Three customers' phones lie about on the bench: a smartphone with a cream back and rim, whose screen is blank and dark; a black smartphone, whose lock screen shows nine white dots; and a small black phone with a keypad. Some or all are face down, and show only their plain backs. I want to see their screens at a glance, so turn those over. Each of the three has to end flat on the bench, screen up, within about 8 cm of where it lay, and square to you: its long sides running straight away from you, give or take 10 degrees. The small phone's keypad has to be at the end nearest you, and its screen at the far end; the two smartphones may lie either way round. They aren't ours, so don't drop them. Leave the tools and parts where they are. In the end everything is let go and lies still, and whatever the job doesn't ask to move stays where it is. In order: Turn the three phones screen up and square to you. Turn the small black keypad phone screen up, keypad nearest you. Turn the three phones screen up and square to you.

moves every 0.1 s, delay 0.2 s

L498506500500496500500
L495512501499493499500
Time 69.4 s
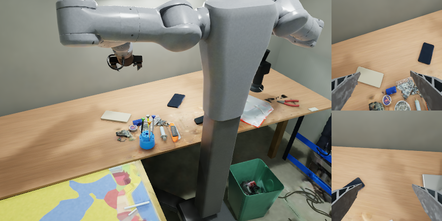C536 R557633579471582549587501549082e646589513 L451635513496583555600499509082e441548408

L492527500498485498500
L486538501498477498500
L487551500496472496500
L484556502496468496500
L484559502496467496500
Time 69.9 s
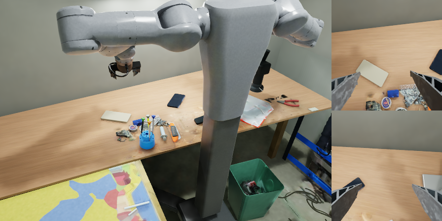C536 R557633579471582549587501549082e646589513 L445647513482585550593499537082e439557413

L484559502496467495500
L484559502496467495500
L483558502496467496500
L485553502496470497500
L486546502497473498500
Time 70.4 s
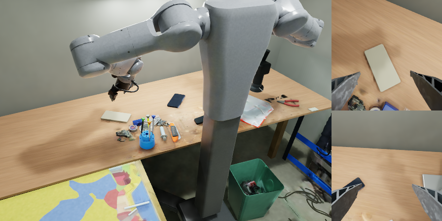C536 R557633579471582549587501549082e646589513 L434676513463589526554497584082e439580429

L491531502498482498500
L495520501499489498500
L496509501500494500500
L499503501
hold
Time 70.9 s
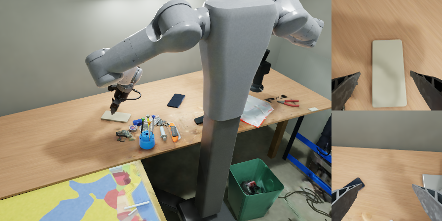C536 R557633579471582549587501549082e646589513 L429693514460591509522500598082e444595440

hold
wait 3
L499503500
L498505501
L497511503
L496517504
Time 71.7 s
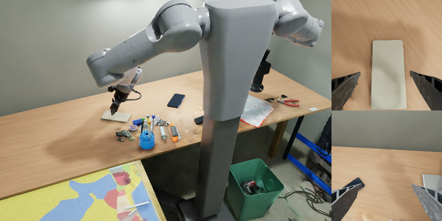C536 R557633579471582549587501549082e646589513 L428694514460591508520500598082e445596441

L496519503
L495519503
L495516502
L496512501
L497508501
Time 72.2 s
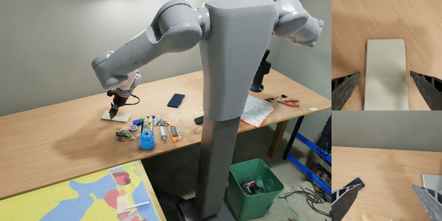C536 R557633579471582549587501549082e646589513 L426702516460591509520500598082e448599444

L499505501
L500502501499500499475
L501500501499500499475
L500500501500500500485
L500500500500501500485
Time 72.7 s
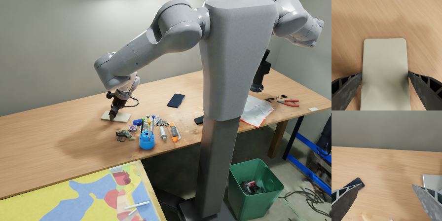C536 R557633579471582549587501549082e646589514 L425705516460591508520500598074e449601446

L500500500500501500485
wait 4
R495502496497501502500 L500496500
R489505493494502505500 L501493500
R475510485488504511500 L501484501501499499490
R465515478483506516500 L502477503502499498490
R455520471479507520500e486516501 L509471507508500494490
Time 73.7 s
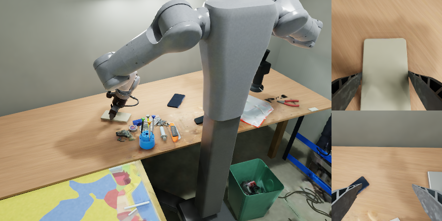C536 R553634576468584544588509547082e644591514 L425703516461592508521501598074e448600444

R449523467475508523500e485520499 L517469509513500489490
R448525465474508523500 L525471510518499484490
R448526464474508523500 L532473512522499480490
R448525464473508523500 L535474511523500478490
R448525464473508523500 L535474510523500478490
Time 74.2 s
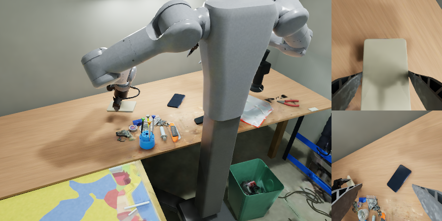C536 R529644560440578516579557521082e637600512 L435689521480594529517474595074e443591434

R448525464473508523500 L535475510523499478490
R448526463473508523500 L537476510523500477490
R448526462473508523500 L533479508521500479490
R447526461472508523500 L528482507518499482490
R452523464475507520500 L518489505512499488490
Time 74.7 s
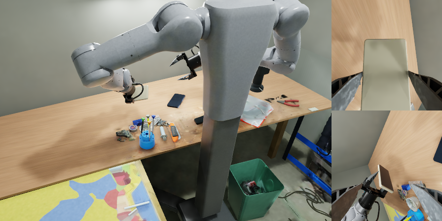C536 R502655543412548496547585476082e624616503 L456675529516572568497432573074e441584422

R457521468478506518500 L511494503507500493490
R470514478485504512500 L505496503503500497490
R480510485490502507500 L501498502
R490502494495501504500 L499499502
R496502497 L500499502
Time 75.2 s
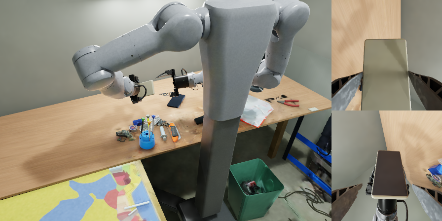C536 R483664529402517494517579442082e608626492 L463671530526557578486422561074e442585420

R499500499 L500498502
L499498501
L499499501
L499498502e502504498
L499498502
L501499502
L501499501
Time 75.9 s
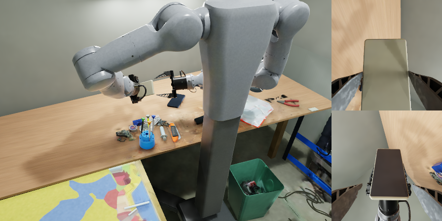C536 R481665528401515494515578439082e606626491 L462671531526557578485422561074e442585419

hold
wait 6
R497501500
R494502500
R486503500501501500500
R479504500
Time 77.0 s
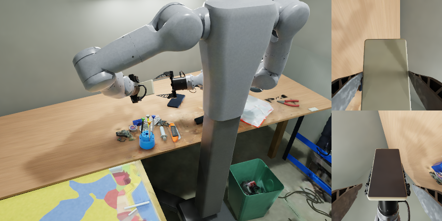C536 R481665528401515494515578439082e604626491 L463671531526556578485422561074e442586419

R476503499
R477503500500501500500
R481502501
R485501500
R490499500
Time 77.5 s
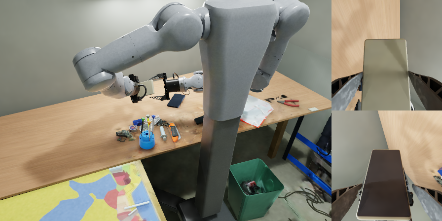C536 R471668527401515495515578439082e596627492 L463671531526556578485422561074e442586419

R493499500
R497500502501500500475
R499499502501500500475
R500501500500500499484
R500501500500500499484
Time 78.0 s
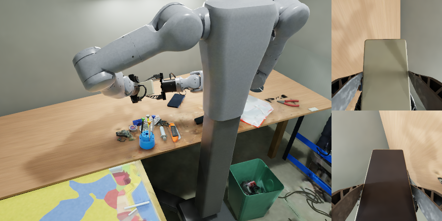C536 R468667527401514496514578439074e592626492 L463671531526556578485422561074e442586419

R500501500500500499484
hold
hold
hold
hold
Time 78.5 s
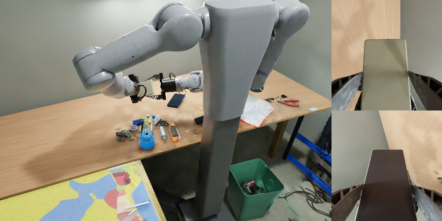C536 R467667527401515496514578439074e592626492 L462671531526556578485422561074e442586419

L500500500500500500514
L500500500500500500510
L500500500500500499508
hold
L498501500
L497501500
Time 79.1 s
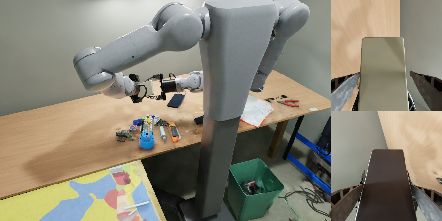C536 R468668527401516496515578439074e592626492 L463670531527556578485422561082e442585419

L497502499
L495498494
L493494488
L489485475
L486478465500500501500
R500500500504498501490 L484477463501506507500
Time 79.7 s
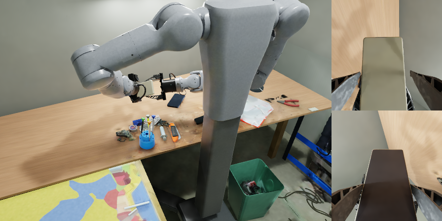C536 R467668527401515496515578439074e592626493 L462668528527555579484422560082e441581418

R500500500509495501490 L486480465502512511500
R500499501518490501490 L489487477505521517500
R500498503526486502490 L491493488507527523500
R501498505533482503490 L490494499510529526500
R501499505537479503490 L491493504511531527500
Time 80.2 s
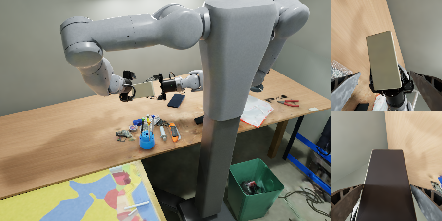C536 R468668526402515488519589458074e591624497 L459657514536555575515417554082e438563415

R500499506538479503490 L492494506512532527500
R499498507538479503490 L492493507512532527500
R498497505539478504490 L493493507512532526500
R499496505539478504490 L494492508512532526500
R499497505539479503490 L494492508512532526500
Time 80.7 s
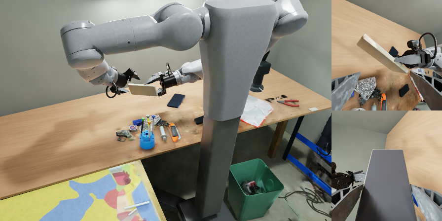C536 R469669527410525464514594530074e584614513 L457655514549564559575435508082e438566416

R499496505539479504490 L494491508513532526500
R499495503538478504490 L494491508513532526500
R499496504538478504490 L497491507512533526500
R499496504538478504490 L500494509512531524500
R500496504538478504490 L502498510511530522500
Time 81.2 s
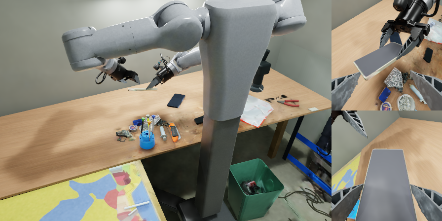C536 R469669528424549457484550585074e579603523 L454653515546578542582482446082e438570419

R500496503534481504490 L506507510508522516500
R500496503530483503490 L509513512506515510500
R500497501521488502490 L509516508503508505500
R499496501512493502490 L508514507
R499498501505497501490 L502508504
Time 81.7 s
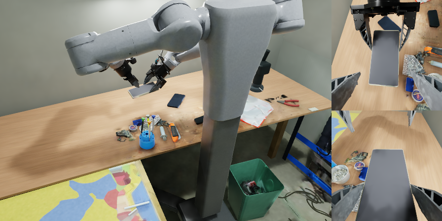C536 R469669530434568469452492587074e580593530 L456656520536586537553514416082e438575423

L500503501
L497500500
L497501500
L498501500
L498500500
L498500500
L498501500
L498501499
L498501499
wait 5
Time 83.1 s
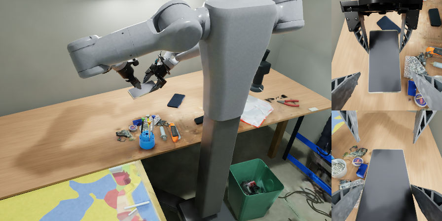C536 R469669530434570471448485584074e580592531 L458658521536586537552515416082e438578424

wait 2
L501503501
L501506503
L503513506500500501500
L504517508
L506518508499499500500
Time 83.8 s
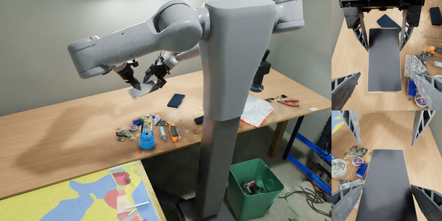C536 R469669530434569471448485584074e580591531 L457661522535586537552515416082e438579425

L506518509
L506515508
L506511506
L504506505
L503504504
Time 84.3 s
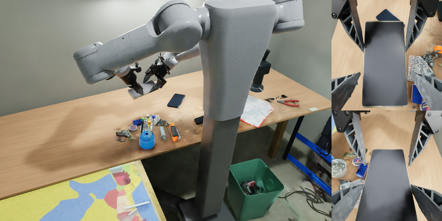C536 R469669530434569471448485584074e580591531 L460669525534586536553514416082e440585429

L501502502501500500475
L500500501500500500475
L500499500500500500485
L500500500500500500485
L500500501500500500485
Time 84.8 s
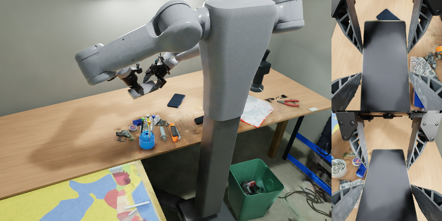C536 R469669530434569471448485584074e580591531 L460671526535586537553515416074e441587430

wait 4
R501500500500500500514
R501500500500500500509
R500500499500500500507
hold
hold
R501502500
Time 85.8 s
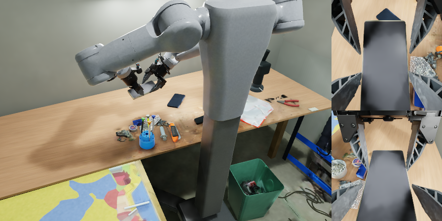C536 R469668530434569471448485584082e581591532 L460671526534586537553514416074e441587430

R505498502
R508494503
R518488507
R527484508
R539492506500501498500 L497502499500496500490
R548501501500501497500 L494505498499491500490
R556517492499501495483 L485512493497481499490
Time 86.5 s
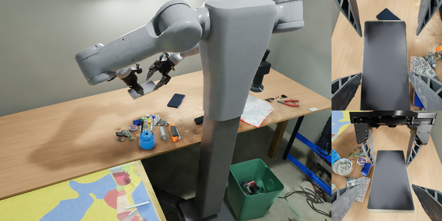C536 R476663531434569471448485584082e589589534 L460671526534586537554515417074e441587430

R560528487499501494483 L478517490496473498490
R562533482498501494490 L471523485495466497490
R563534481498501494500 L469526484494462497490
R563534481498501494500 L468528482493461497490
R562534481497501494500 L469527484494461496490
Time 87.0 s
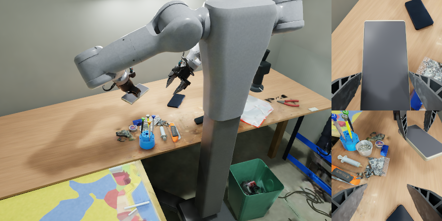C536 R503672526439574471447490584065e610587535 L449678523517588545586508450074e442588425

R562533481497501494500 L470528485495462497490
R563533481498501494500 L471528486495462497490
R557530482498501495500 L479529488496470497490
R551527483498501495500 L483529491497477497490
R535519488499501496500 L491527494498487498490
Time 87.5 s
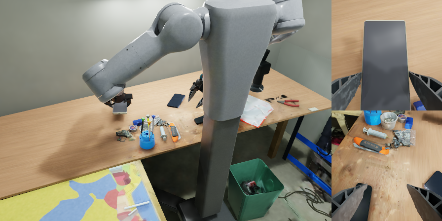C536 R532688517445578469447496585065e626587529 L433692516492592539598501517074e448597422

R523512491 L496524497499494499490e504507509
R511506495 L498516500e500502508
R506504497 L498511499
R503502498 L499506500
R502502498 L500505500
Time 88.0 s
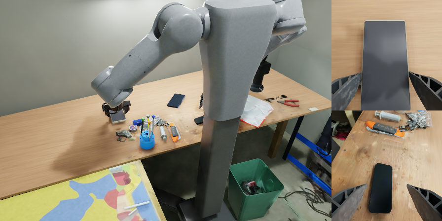C536 R545694513448579469448499585065e632587526 L430703514488593535594500534074e452604425

R502502498 L499502500500500501514
R503502499 L499501500500500501510
R503502499 L499500500500500500508
R502501498
R502501498
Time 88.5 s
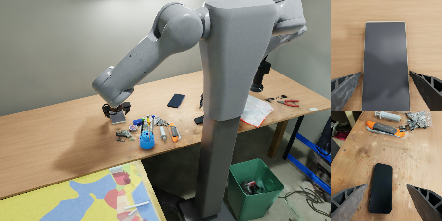C536 R545694513448579469448499585065e632587526 L430704514487593535594500534081e452605426

R503502499 L499501498
R503502499 L499501498
R503502499 L500501498
R503502499 L500501498
R503502499
R503502499
R503502499
R502501499
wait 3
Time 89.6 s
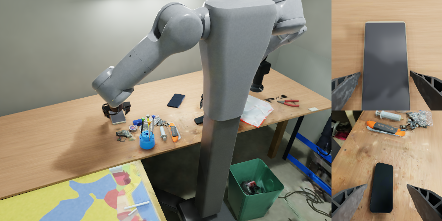C536 R545694513448579469448499585065e632588526 L430704514487593535594500534082e452604425

R500503498 L500498499
R499505497 L500495499
R498510494499502500500 L501486497
R496513492499503500500 L502479494
R494515490 L501473493
R493516490500502500500 L502469493
R493514492 L501474495e488479490
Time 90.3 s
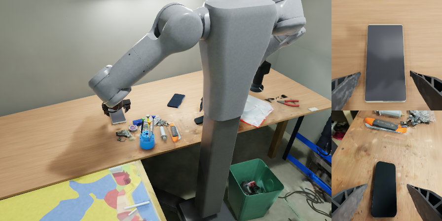C536 R545699511447580470450500587065e631590525 L431698512488593535594499535082e451601422

R494511493 L500482496e489481494
R494507497 L499492497
R495504498 L500497500
R497501499499500500462
R498500499499500500462
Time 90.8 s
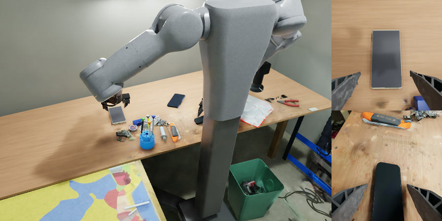C536 R542704509447580471452500588065e628594525 L431689510487593535594500534082e447594418

R498500500500500500476
R498499500500500501485
R499499500500500501485
R499500501500500500485
hold
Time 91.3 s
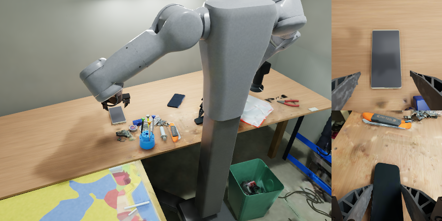C536 R542704508447579470451501587043e627595525 L431689510487593535594500534082e447594418

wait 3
R499496500 L506495500502499498500
R499493500 L512491500503499495500
R499484501 L526480499506497490483
R499478502499501501490 L538470499510495485483
R496472504492505501490 L548464497512495481490
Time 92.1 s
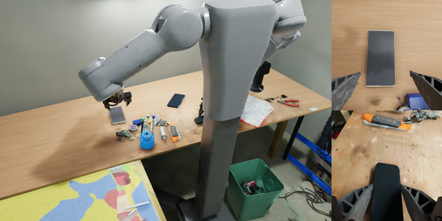C536 R542703508448580470451501587043e628594525 L436686510493592539593492536079e446591416

R495470506485508500490 L555462495512494479500
R491470512477513501490 L561465494513494477500e486447496
R489473514472517501490 L565470493513494476500e486449506
R489476517470518501490 L566478489512495476500
R488476513467518501490 L571481490514494474500
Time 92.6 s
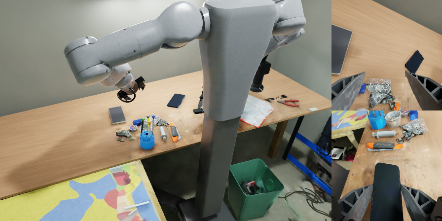C536 R539688510442569457465527590043e630590525 L463666512519576563575448540066e443575407

R488477514467518500490 L570485492514492472500
R488477513467518500490 L571486495515491471500
R490478514467519500490 L570491499517491471500
R494481516467519499490 L570497500517491471500
R494481515467519499490 L561504500514491474500
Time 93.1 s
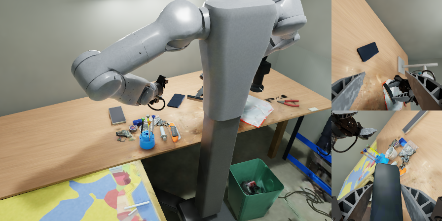C536 R531673516424536445491577563043e627595524 L499656509539540583536411526066e451582398

R500500500500500500490 L500500500500500500500
R500500500500500500490 L500500500500500500500
R503502503498502500490 L509493502506500496500
R503503501 L514504497500499495500
R502502499
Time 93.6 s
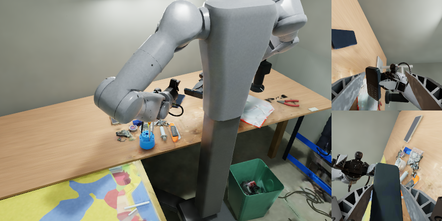C536 R527667518417522448498591541043e627597523 L514655509539518590514402514066e464596393

hold
hold
R498497500498502500490 L498498500501500499500
R495494500497504499490 L497496500
R488486500493507498490 L494493497501501496500
R482478501489510498490 L492489495501503493500
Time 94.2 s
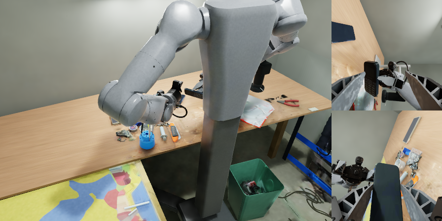C536 R527667518416522450500592540043e627598522 L516655509539516590511401513066e466598393

R478472500487513498490 L488487494501503492500
R476469500485515498490 L486486493502503491500
R476468499484515498490 L487486492502503491500
R476468498485515497490 L486487492501503491500
R478471498487514498490 L488488493501503492500
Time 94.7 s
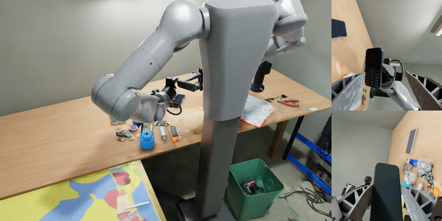C536 R516656519407517467512598517043e633596520 L511648507545507589496401509066e462594393

R480473498488512499490 L489489494501502493500
R487482498492508499490 L493493496501501495500
R492487498495504500490 L495497497
R497495499498502500490 L497499498
R499497499
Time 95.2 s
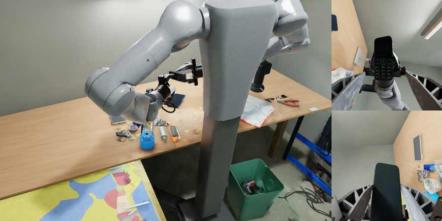C536 R507644519403516484517598493043e636596517 L506642504548499588484402507066e458590394

R500499499
hold
hold
L502500503
L504500505500501499500
L509499511
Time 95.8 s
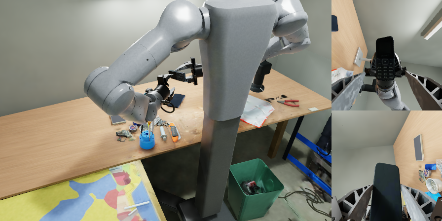C536 R506643519402516485517598492043e637596517 L505642504548499588484402507066e458589394

L511500516
L513499518
L513498519
L510498516
L508498512
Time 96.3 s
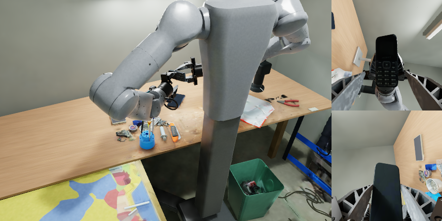C536 R506643519402516485517598492043e637596517 L510642510549499587484402508066e460595395

L506499507
L504499505
L502500503501500500461
L501500501501500500461
L501501500500500500474
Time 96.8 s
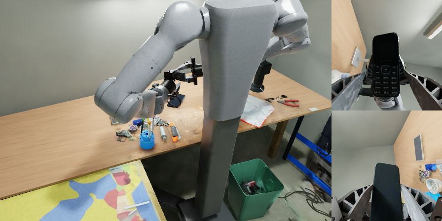C536 R506643519402516485517598492043e637596517 L513641515549498587483402507059e463599397

L501501500500500500484
L501501500500500500484
L501500500500500500484
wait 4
R500500501500500500522
R500500501500500500522
R500500500500500500516
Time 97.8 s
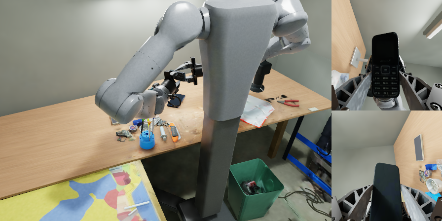C536 R506643519402515485517598492045e637596517 L513641515549498587483402507043e463599397

hold
hold
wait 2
R504499501
R508499501
R516498506500500498500
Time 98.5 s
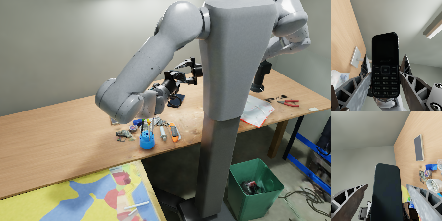C536 R506643519402516485517598492064e637595517 L513641515549498587483402507043e463599397

R522497511500501497500
R517500529501504491500 L502504500498501503490
R509504541502506485500 L504508499496502506490
R496503555504507481519 L510517498493505514490
R487506565504509477519 L515525497490507520490
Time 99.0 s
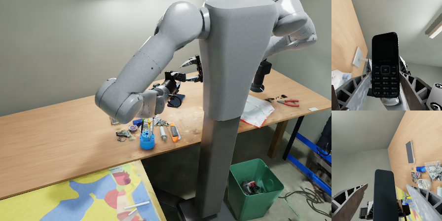C536 R514644527404526488527596491064e641591517 L514643515550501587486401509043e462599397

R482509561505510476510 L519530497488509524490
R481512551505509476500 L521533496486510528490
R485524530504509474500 L522532497486510528490
R488532516505510472500 L523531498486510528490
R491542498504509471500 L524531499487510528490
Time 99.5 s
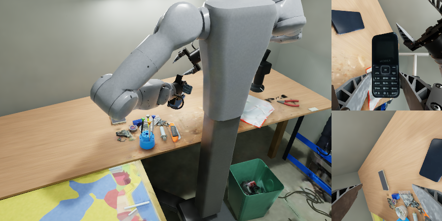C536 R510654555426567507566574488082e629589526 L522660513551544574532410531043e460599401

R492545492503510471500 L526529500487510527490
R493548489503510471500 L527530500486510526490
R492548490503509470500 L528530501487510526490e535541547
R491543490503508473500 L527532501487510527490e541537552
R490536491503507477500 L527533500486511527490
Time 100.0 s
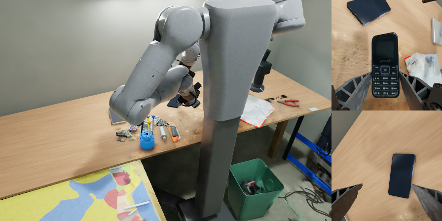C536 R511678557477594524592529474082e601594531 L532679510526584547577452542043e470615416

R492525492502505484500 L524533500488509522490
R493516493501503490500 L520533501491507517490
R496508497501501496500 L511531499494504511490
R498503498 L506527500497502505490
L501520499
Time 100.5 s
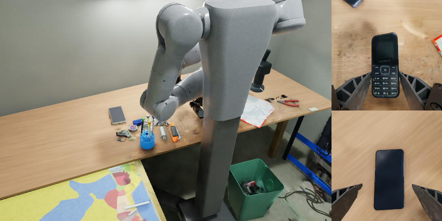C536 R509692555510595528594500465082e574598525 L541696510494596526593496535043e489628437

L500514499
L500508500
L499505499
L499502500500500500522
Re497496502 L499501499500500500522e504501497
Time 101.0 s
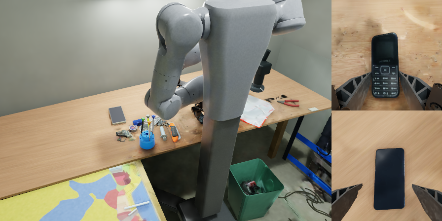C536 R509692554511595529594500465082e573599524 L542704510492597524594499534043e493629439

Re497496502 L499501499500500501517e504501497
R499498503 L501502498
R499498501 L500502499
L499502498
L499501498
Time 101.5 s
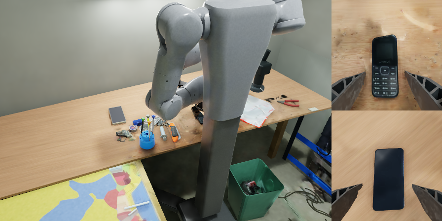C536 R509692554511595529594500465082e573598525 L543704510491596525594499534064e494629439

L499501498
L499502498
L499501498
L499501498
L500502498
L499502498
L499501498
L499501498
L499502498
L499502498
L499502498
L499501498
L500501498
R501503502 L500498499
R501503502e498501498 L499498499e496499503
R502506502 L500495499
R504513504500501500500 L493483498
R507519507 L489472496
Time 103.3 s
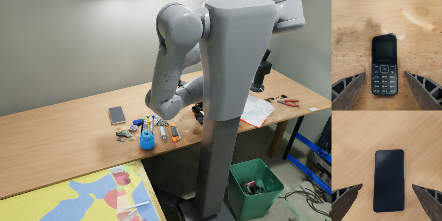C536 R509693555511595529594500465082e573598525 L543703510491597525594500534064e493628439

R508522507499501499500 L476462492500500499518
R507522507 L467456488500500499518
R504518504 L461458488500500500511e480492470
R502514502 L462463488502500499500e517496442
R500508500 L477480490
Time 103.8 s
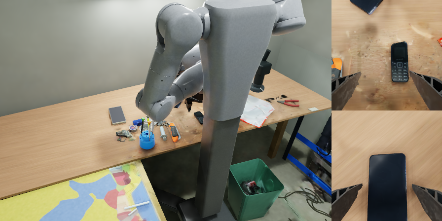C536 R512701559511595529593500464082e570601521 L532686506492597525594499533081e486627433

R500503498 L496497491499497498500
R499501498 L501501497e495499501
Le493499503
L498500500
hold
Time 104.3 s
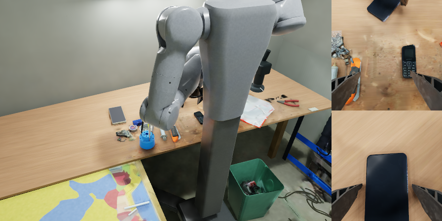C536 R513704560512595529593500463082e569602519 L525679503493596526594498534082e490626420

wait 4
R501502501
R501503501501501500500
R501502500501501500471
R500501500500500500471
R500500501500500500483
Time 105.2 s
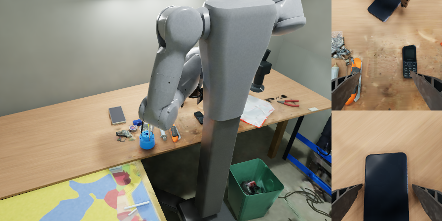C536 R513705560512595529593500463076e568602519 L525679503493596526594498534082e490626420

R500500501500500500484
R500500500500500500484
R500500500500500500484
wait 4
R501496500 L496498502501499497500
R501493500 L493497504501497493500
R500484502500500501490 L481495508503492486500
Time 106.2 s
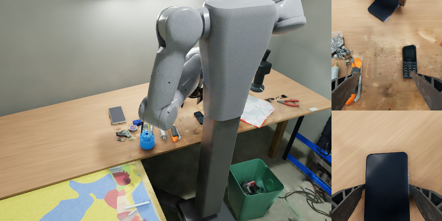C536 R513705559512595529593500463069e569602519 L525679503494596526594497534082e489625419

R499478503500500502490 L474493511505488479500
R494474501498500508490 L462491513506484475500
R490473497497499514490 L458490514506482472500e464473474
R487476494495498521490 L453490514506481471500e469473477
R485479492492498526490 L451492514505482472500
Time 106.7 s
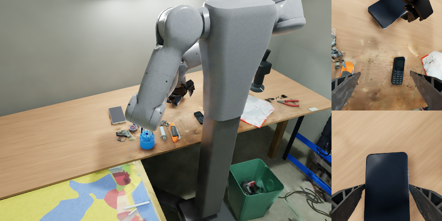C536 R510696557504596526593506464069e577600525 L516674509525590536578459548082e479619411

R485482490491498529490 L453493513505482471500
R485483489491498529490 L455493514505482470500
R486484487490498529490 L455494513505482470500e491493499
R485484487490498529490 L456493515505481470500e489495504
R486485487491498529490 L460495512504484474500
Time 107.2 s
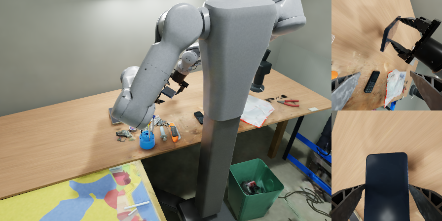C536 R499686551455589510582546466069e599602527 L496667518555559559524421557082e471611404

R485484487491498529490e518518480 L466495512504486477500
R485485488490498528490e508520480 L476496509503490484500e492499509
R483486488490498529490 L485499506502494490500e488495506
R484488488491498526490 L494502501500498496500
R485489488492498522490 L498503499
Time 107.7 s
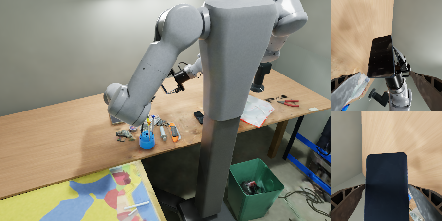C536 R489676544414551493549577459069e609609520 L480662524557529577477416549082e467611407

R488492493495499515490
R491495496497500509490 Le490492501
R495496498499500505490 Le490492501
R497498500 L500503498
R499498501
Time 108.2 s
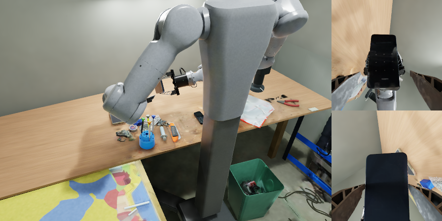C536 R484671539404523487527583451069e603614515 L479662524557528577474417549082e464609408

R499497501
R499497501
R499497501
R499497501
hold
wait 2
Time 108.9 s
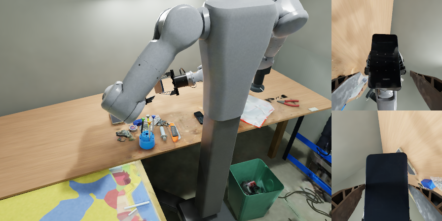C536 R484671539403522487526583451069e603614515 L479662524557528577474417549082e463608408

hold
L502501502
L504501504
L509502509
L513504512e498502508
L514504515e497502510
L513504514
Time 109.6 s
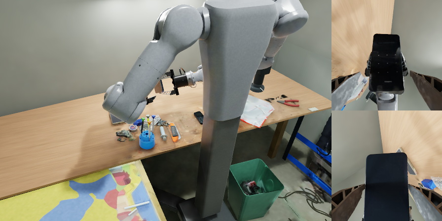C536 R483671539403522487526584451069e603614515 L481664526557528577474417549082e464609409

L510502513501499500500
L509502511
L506502507e497501506
L504500505e494498506
L501500502500501501471
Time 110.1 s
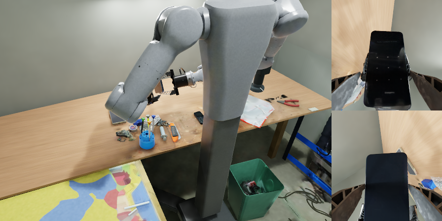C536 R483671539403522487526584451069e603614515 L487666532556528578473417549082e464612413

L500499502500501501471
L500500501500500500482
L500501500500500500484
L500501500500500500484
L500501500499500500484
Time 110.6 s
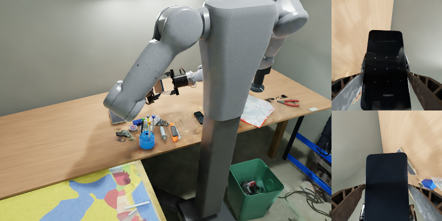C536 R484671539403522487526583451069e603614515 L487666533556527578474417548070e463611415

hold
hold
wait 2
R500500500500500500514
R500500500500500500514
R500500500500500500511
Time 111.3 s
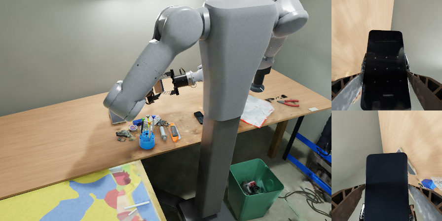C536 R484671539403522487526583451070e603614515 L487666533556528578473417549070e463611415

R501502500 L500498501
R501502499 L500498501
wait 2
R503501500
R507500501
R514498504501499498500
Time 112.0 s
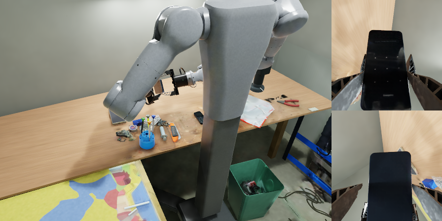C536 R483670539403521487525584451082e604614515 L487666533556529578474417549070e463611415

R520495507503499497500
R521488518509497492500 L502502501500502505490
R520483525514495488500 L504505503500503509490e493496504
R518474535520493485500 L511509509499505517490e492496508
R518474539524491482500 L516515511498508526490
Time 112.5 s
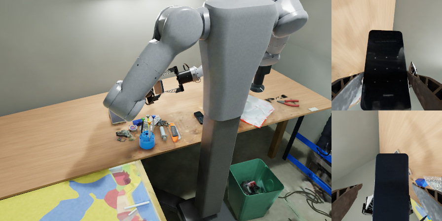C536 R491667543406530485534585460082e611610518 L488667533556531577478416550070e463611415

R525476541526490481500 L522516515498511532490
R533481540526490480500 L524518517498512535490
R537488536523492481500 L527516520499513536490
R537490531521492484500 L528517520498513536490
R527495520515494489500 L528516521498512535490
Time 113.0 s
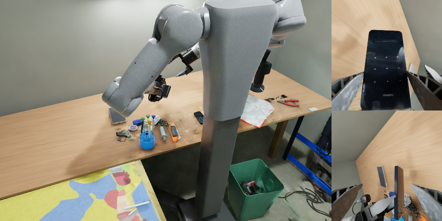C536 R503658561425565491565576504082e617595529 L495679539540564565535423554069e461612423

R518497513509497493500 L529517521499512535490
R509500505504499496500 L530517520498513536490
R504501502 L529519519497512536490
R501501500 L526521517498511529490
R501502501 L523525513498509524490
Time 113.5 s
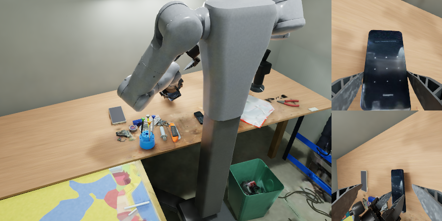C536 R513655568435576499574563523082e621588531 L505690548500583556585471544069e470620442

R502502501 L512526507499505516490
R502501501 L510524504500503507490
R501501501 L501519502500501503490
R501502501 L501513501
R501502501 L500506501
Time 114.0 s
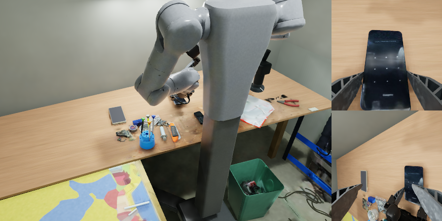C536 R513655568435576499574563523082e621588531 L512702552481582555594499534069e482623455

R502502500 L500503501
R502502500 L500500501500499500514
R501502501 L501499501500499500514
R501502501 L501499501500500500511
R502502500
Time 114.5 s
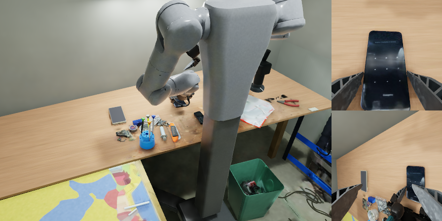C536 R513655568435576499574563523082e621588531 L512705552481582554594500534076e484623456

R502502500
R501502500
R501502501
R501502501
R501502500
R501502500
R501502501
R502502501
R501502500
R501502500
R501502500
R502502501
R501502501
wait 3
L500499499
L500497498
L502491495
L503487492
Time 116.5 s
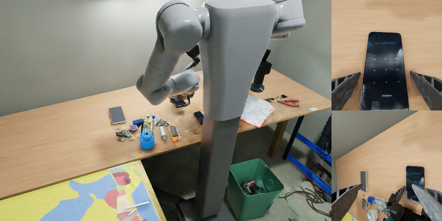C536 R513656569435576500574563522082e621588531 L512704553480581555594500534082e483623456

L504477490
L503468490
L504463492
L503463493
L502473495
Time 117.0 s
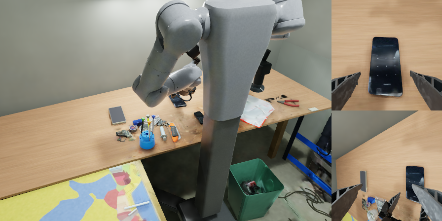C536 R513656569436576500574563522082e621588531 L514693548480582554594501534082e480623453

L501483497
L500493498
L500498500
hold
hold
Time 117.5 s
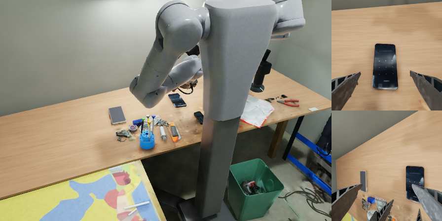C536 R513656569436576500574563522082e621588531 L515683547481581555594500534082e478623451

hold
hold
hold
hold
hold
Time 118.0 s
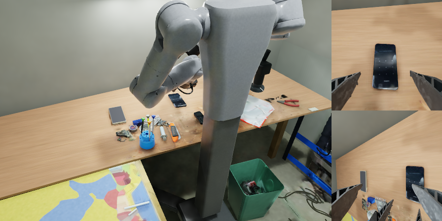C536 R513656569436576500574563522082e621588531 L515683547480581555594500534082e478623451

hold
hold
hold
hold
hold
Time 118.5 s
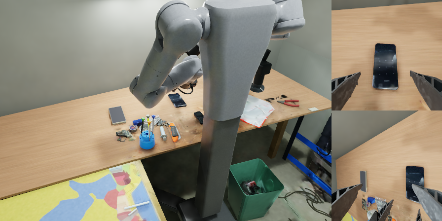C536 R513656569436576500574563522082e621588531 L515683547480582555594500534082e478623450

done
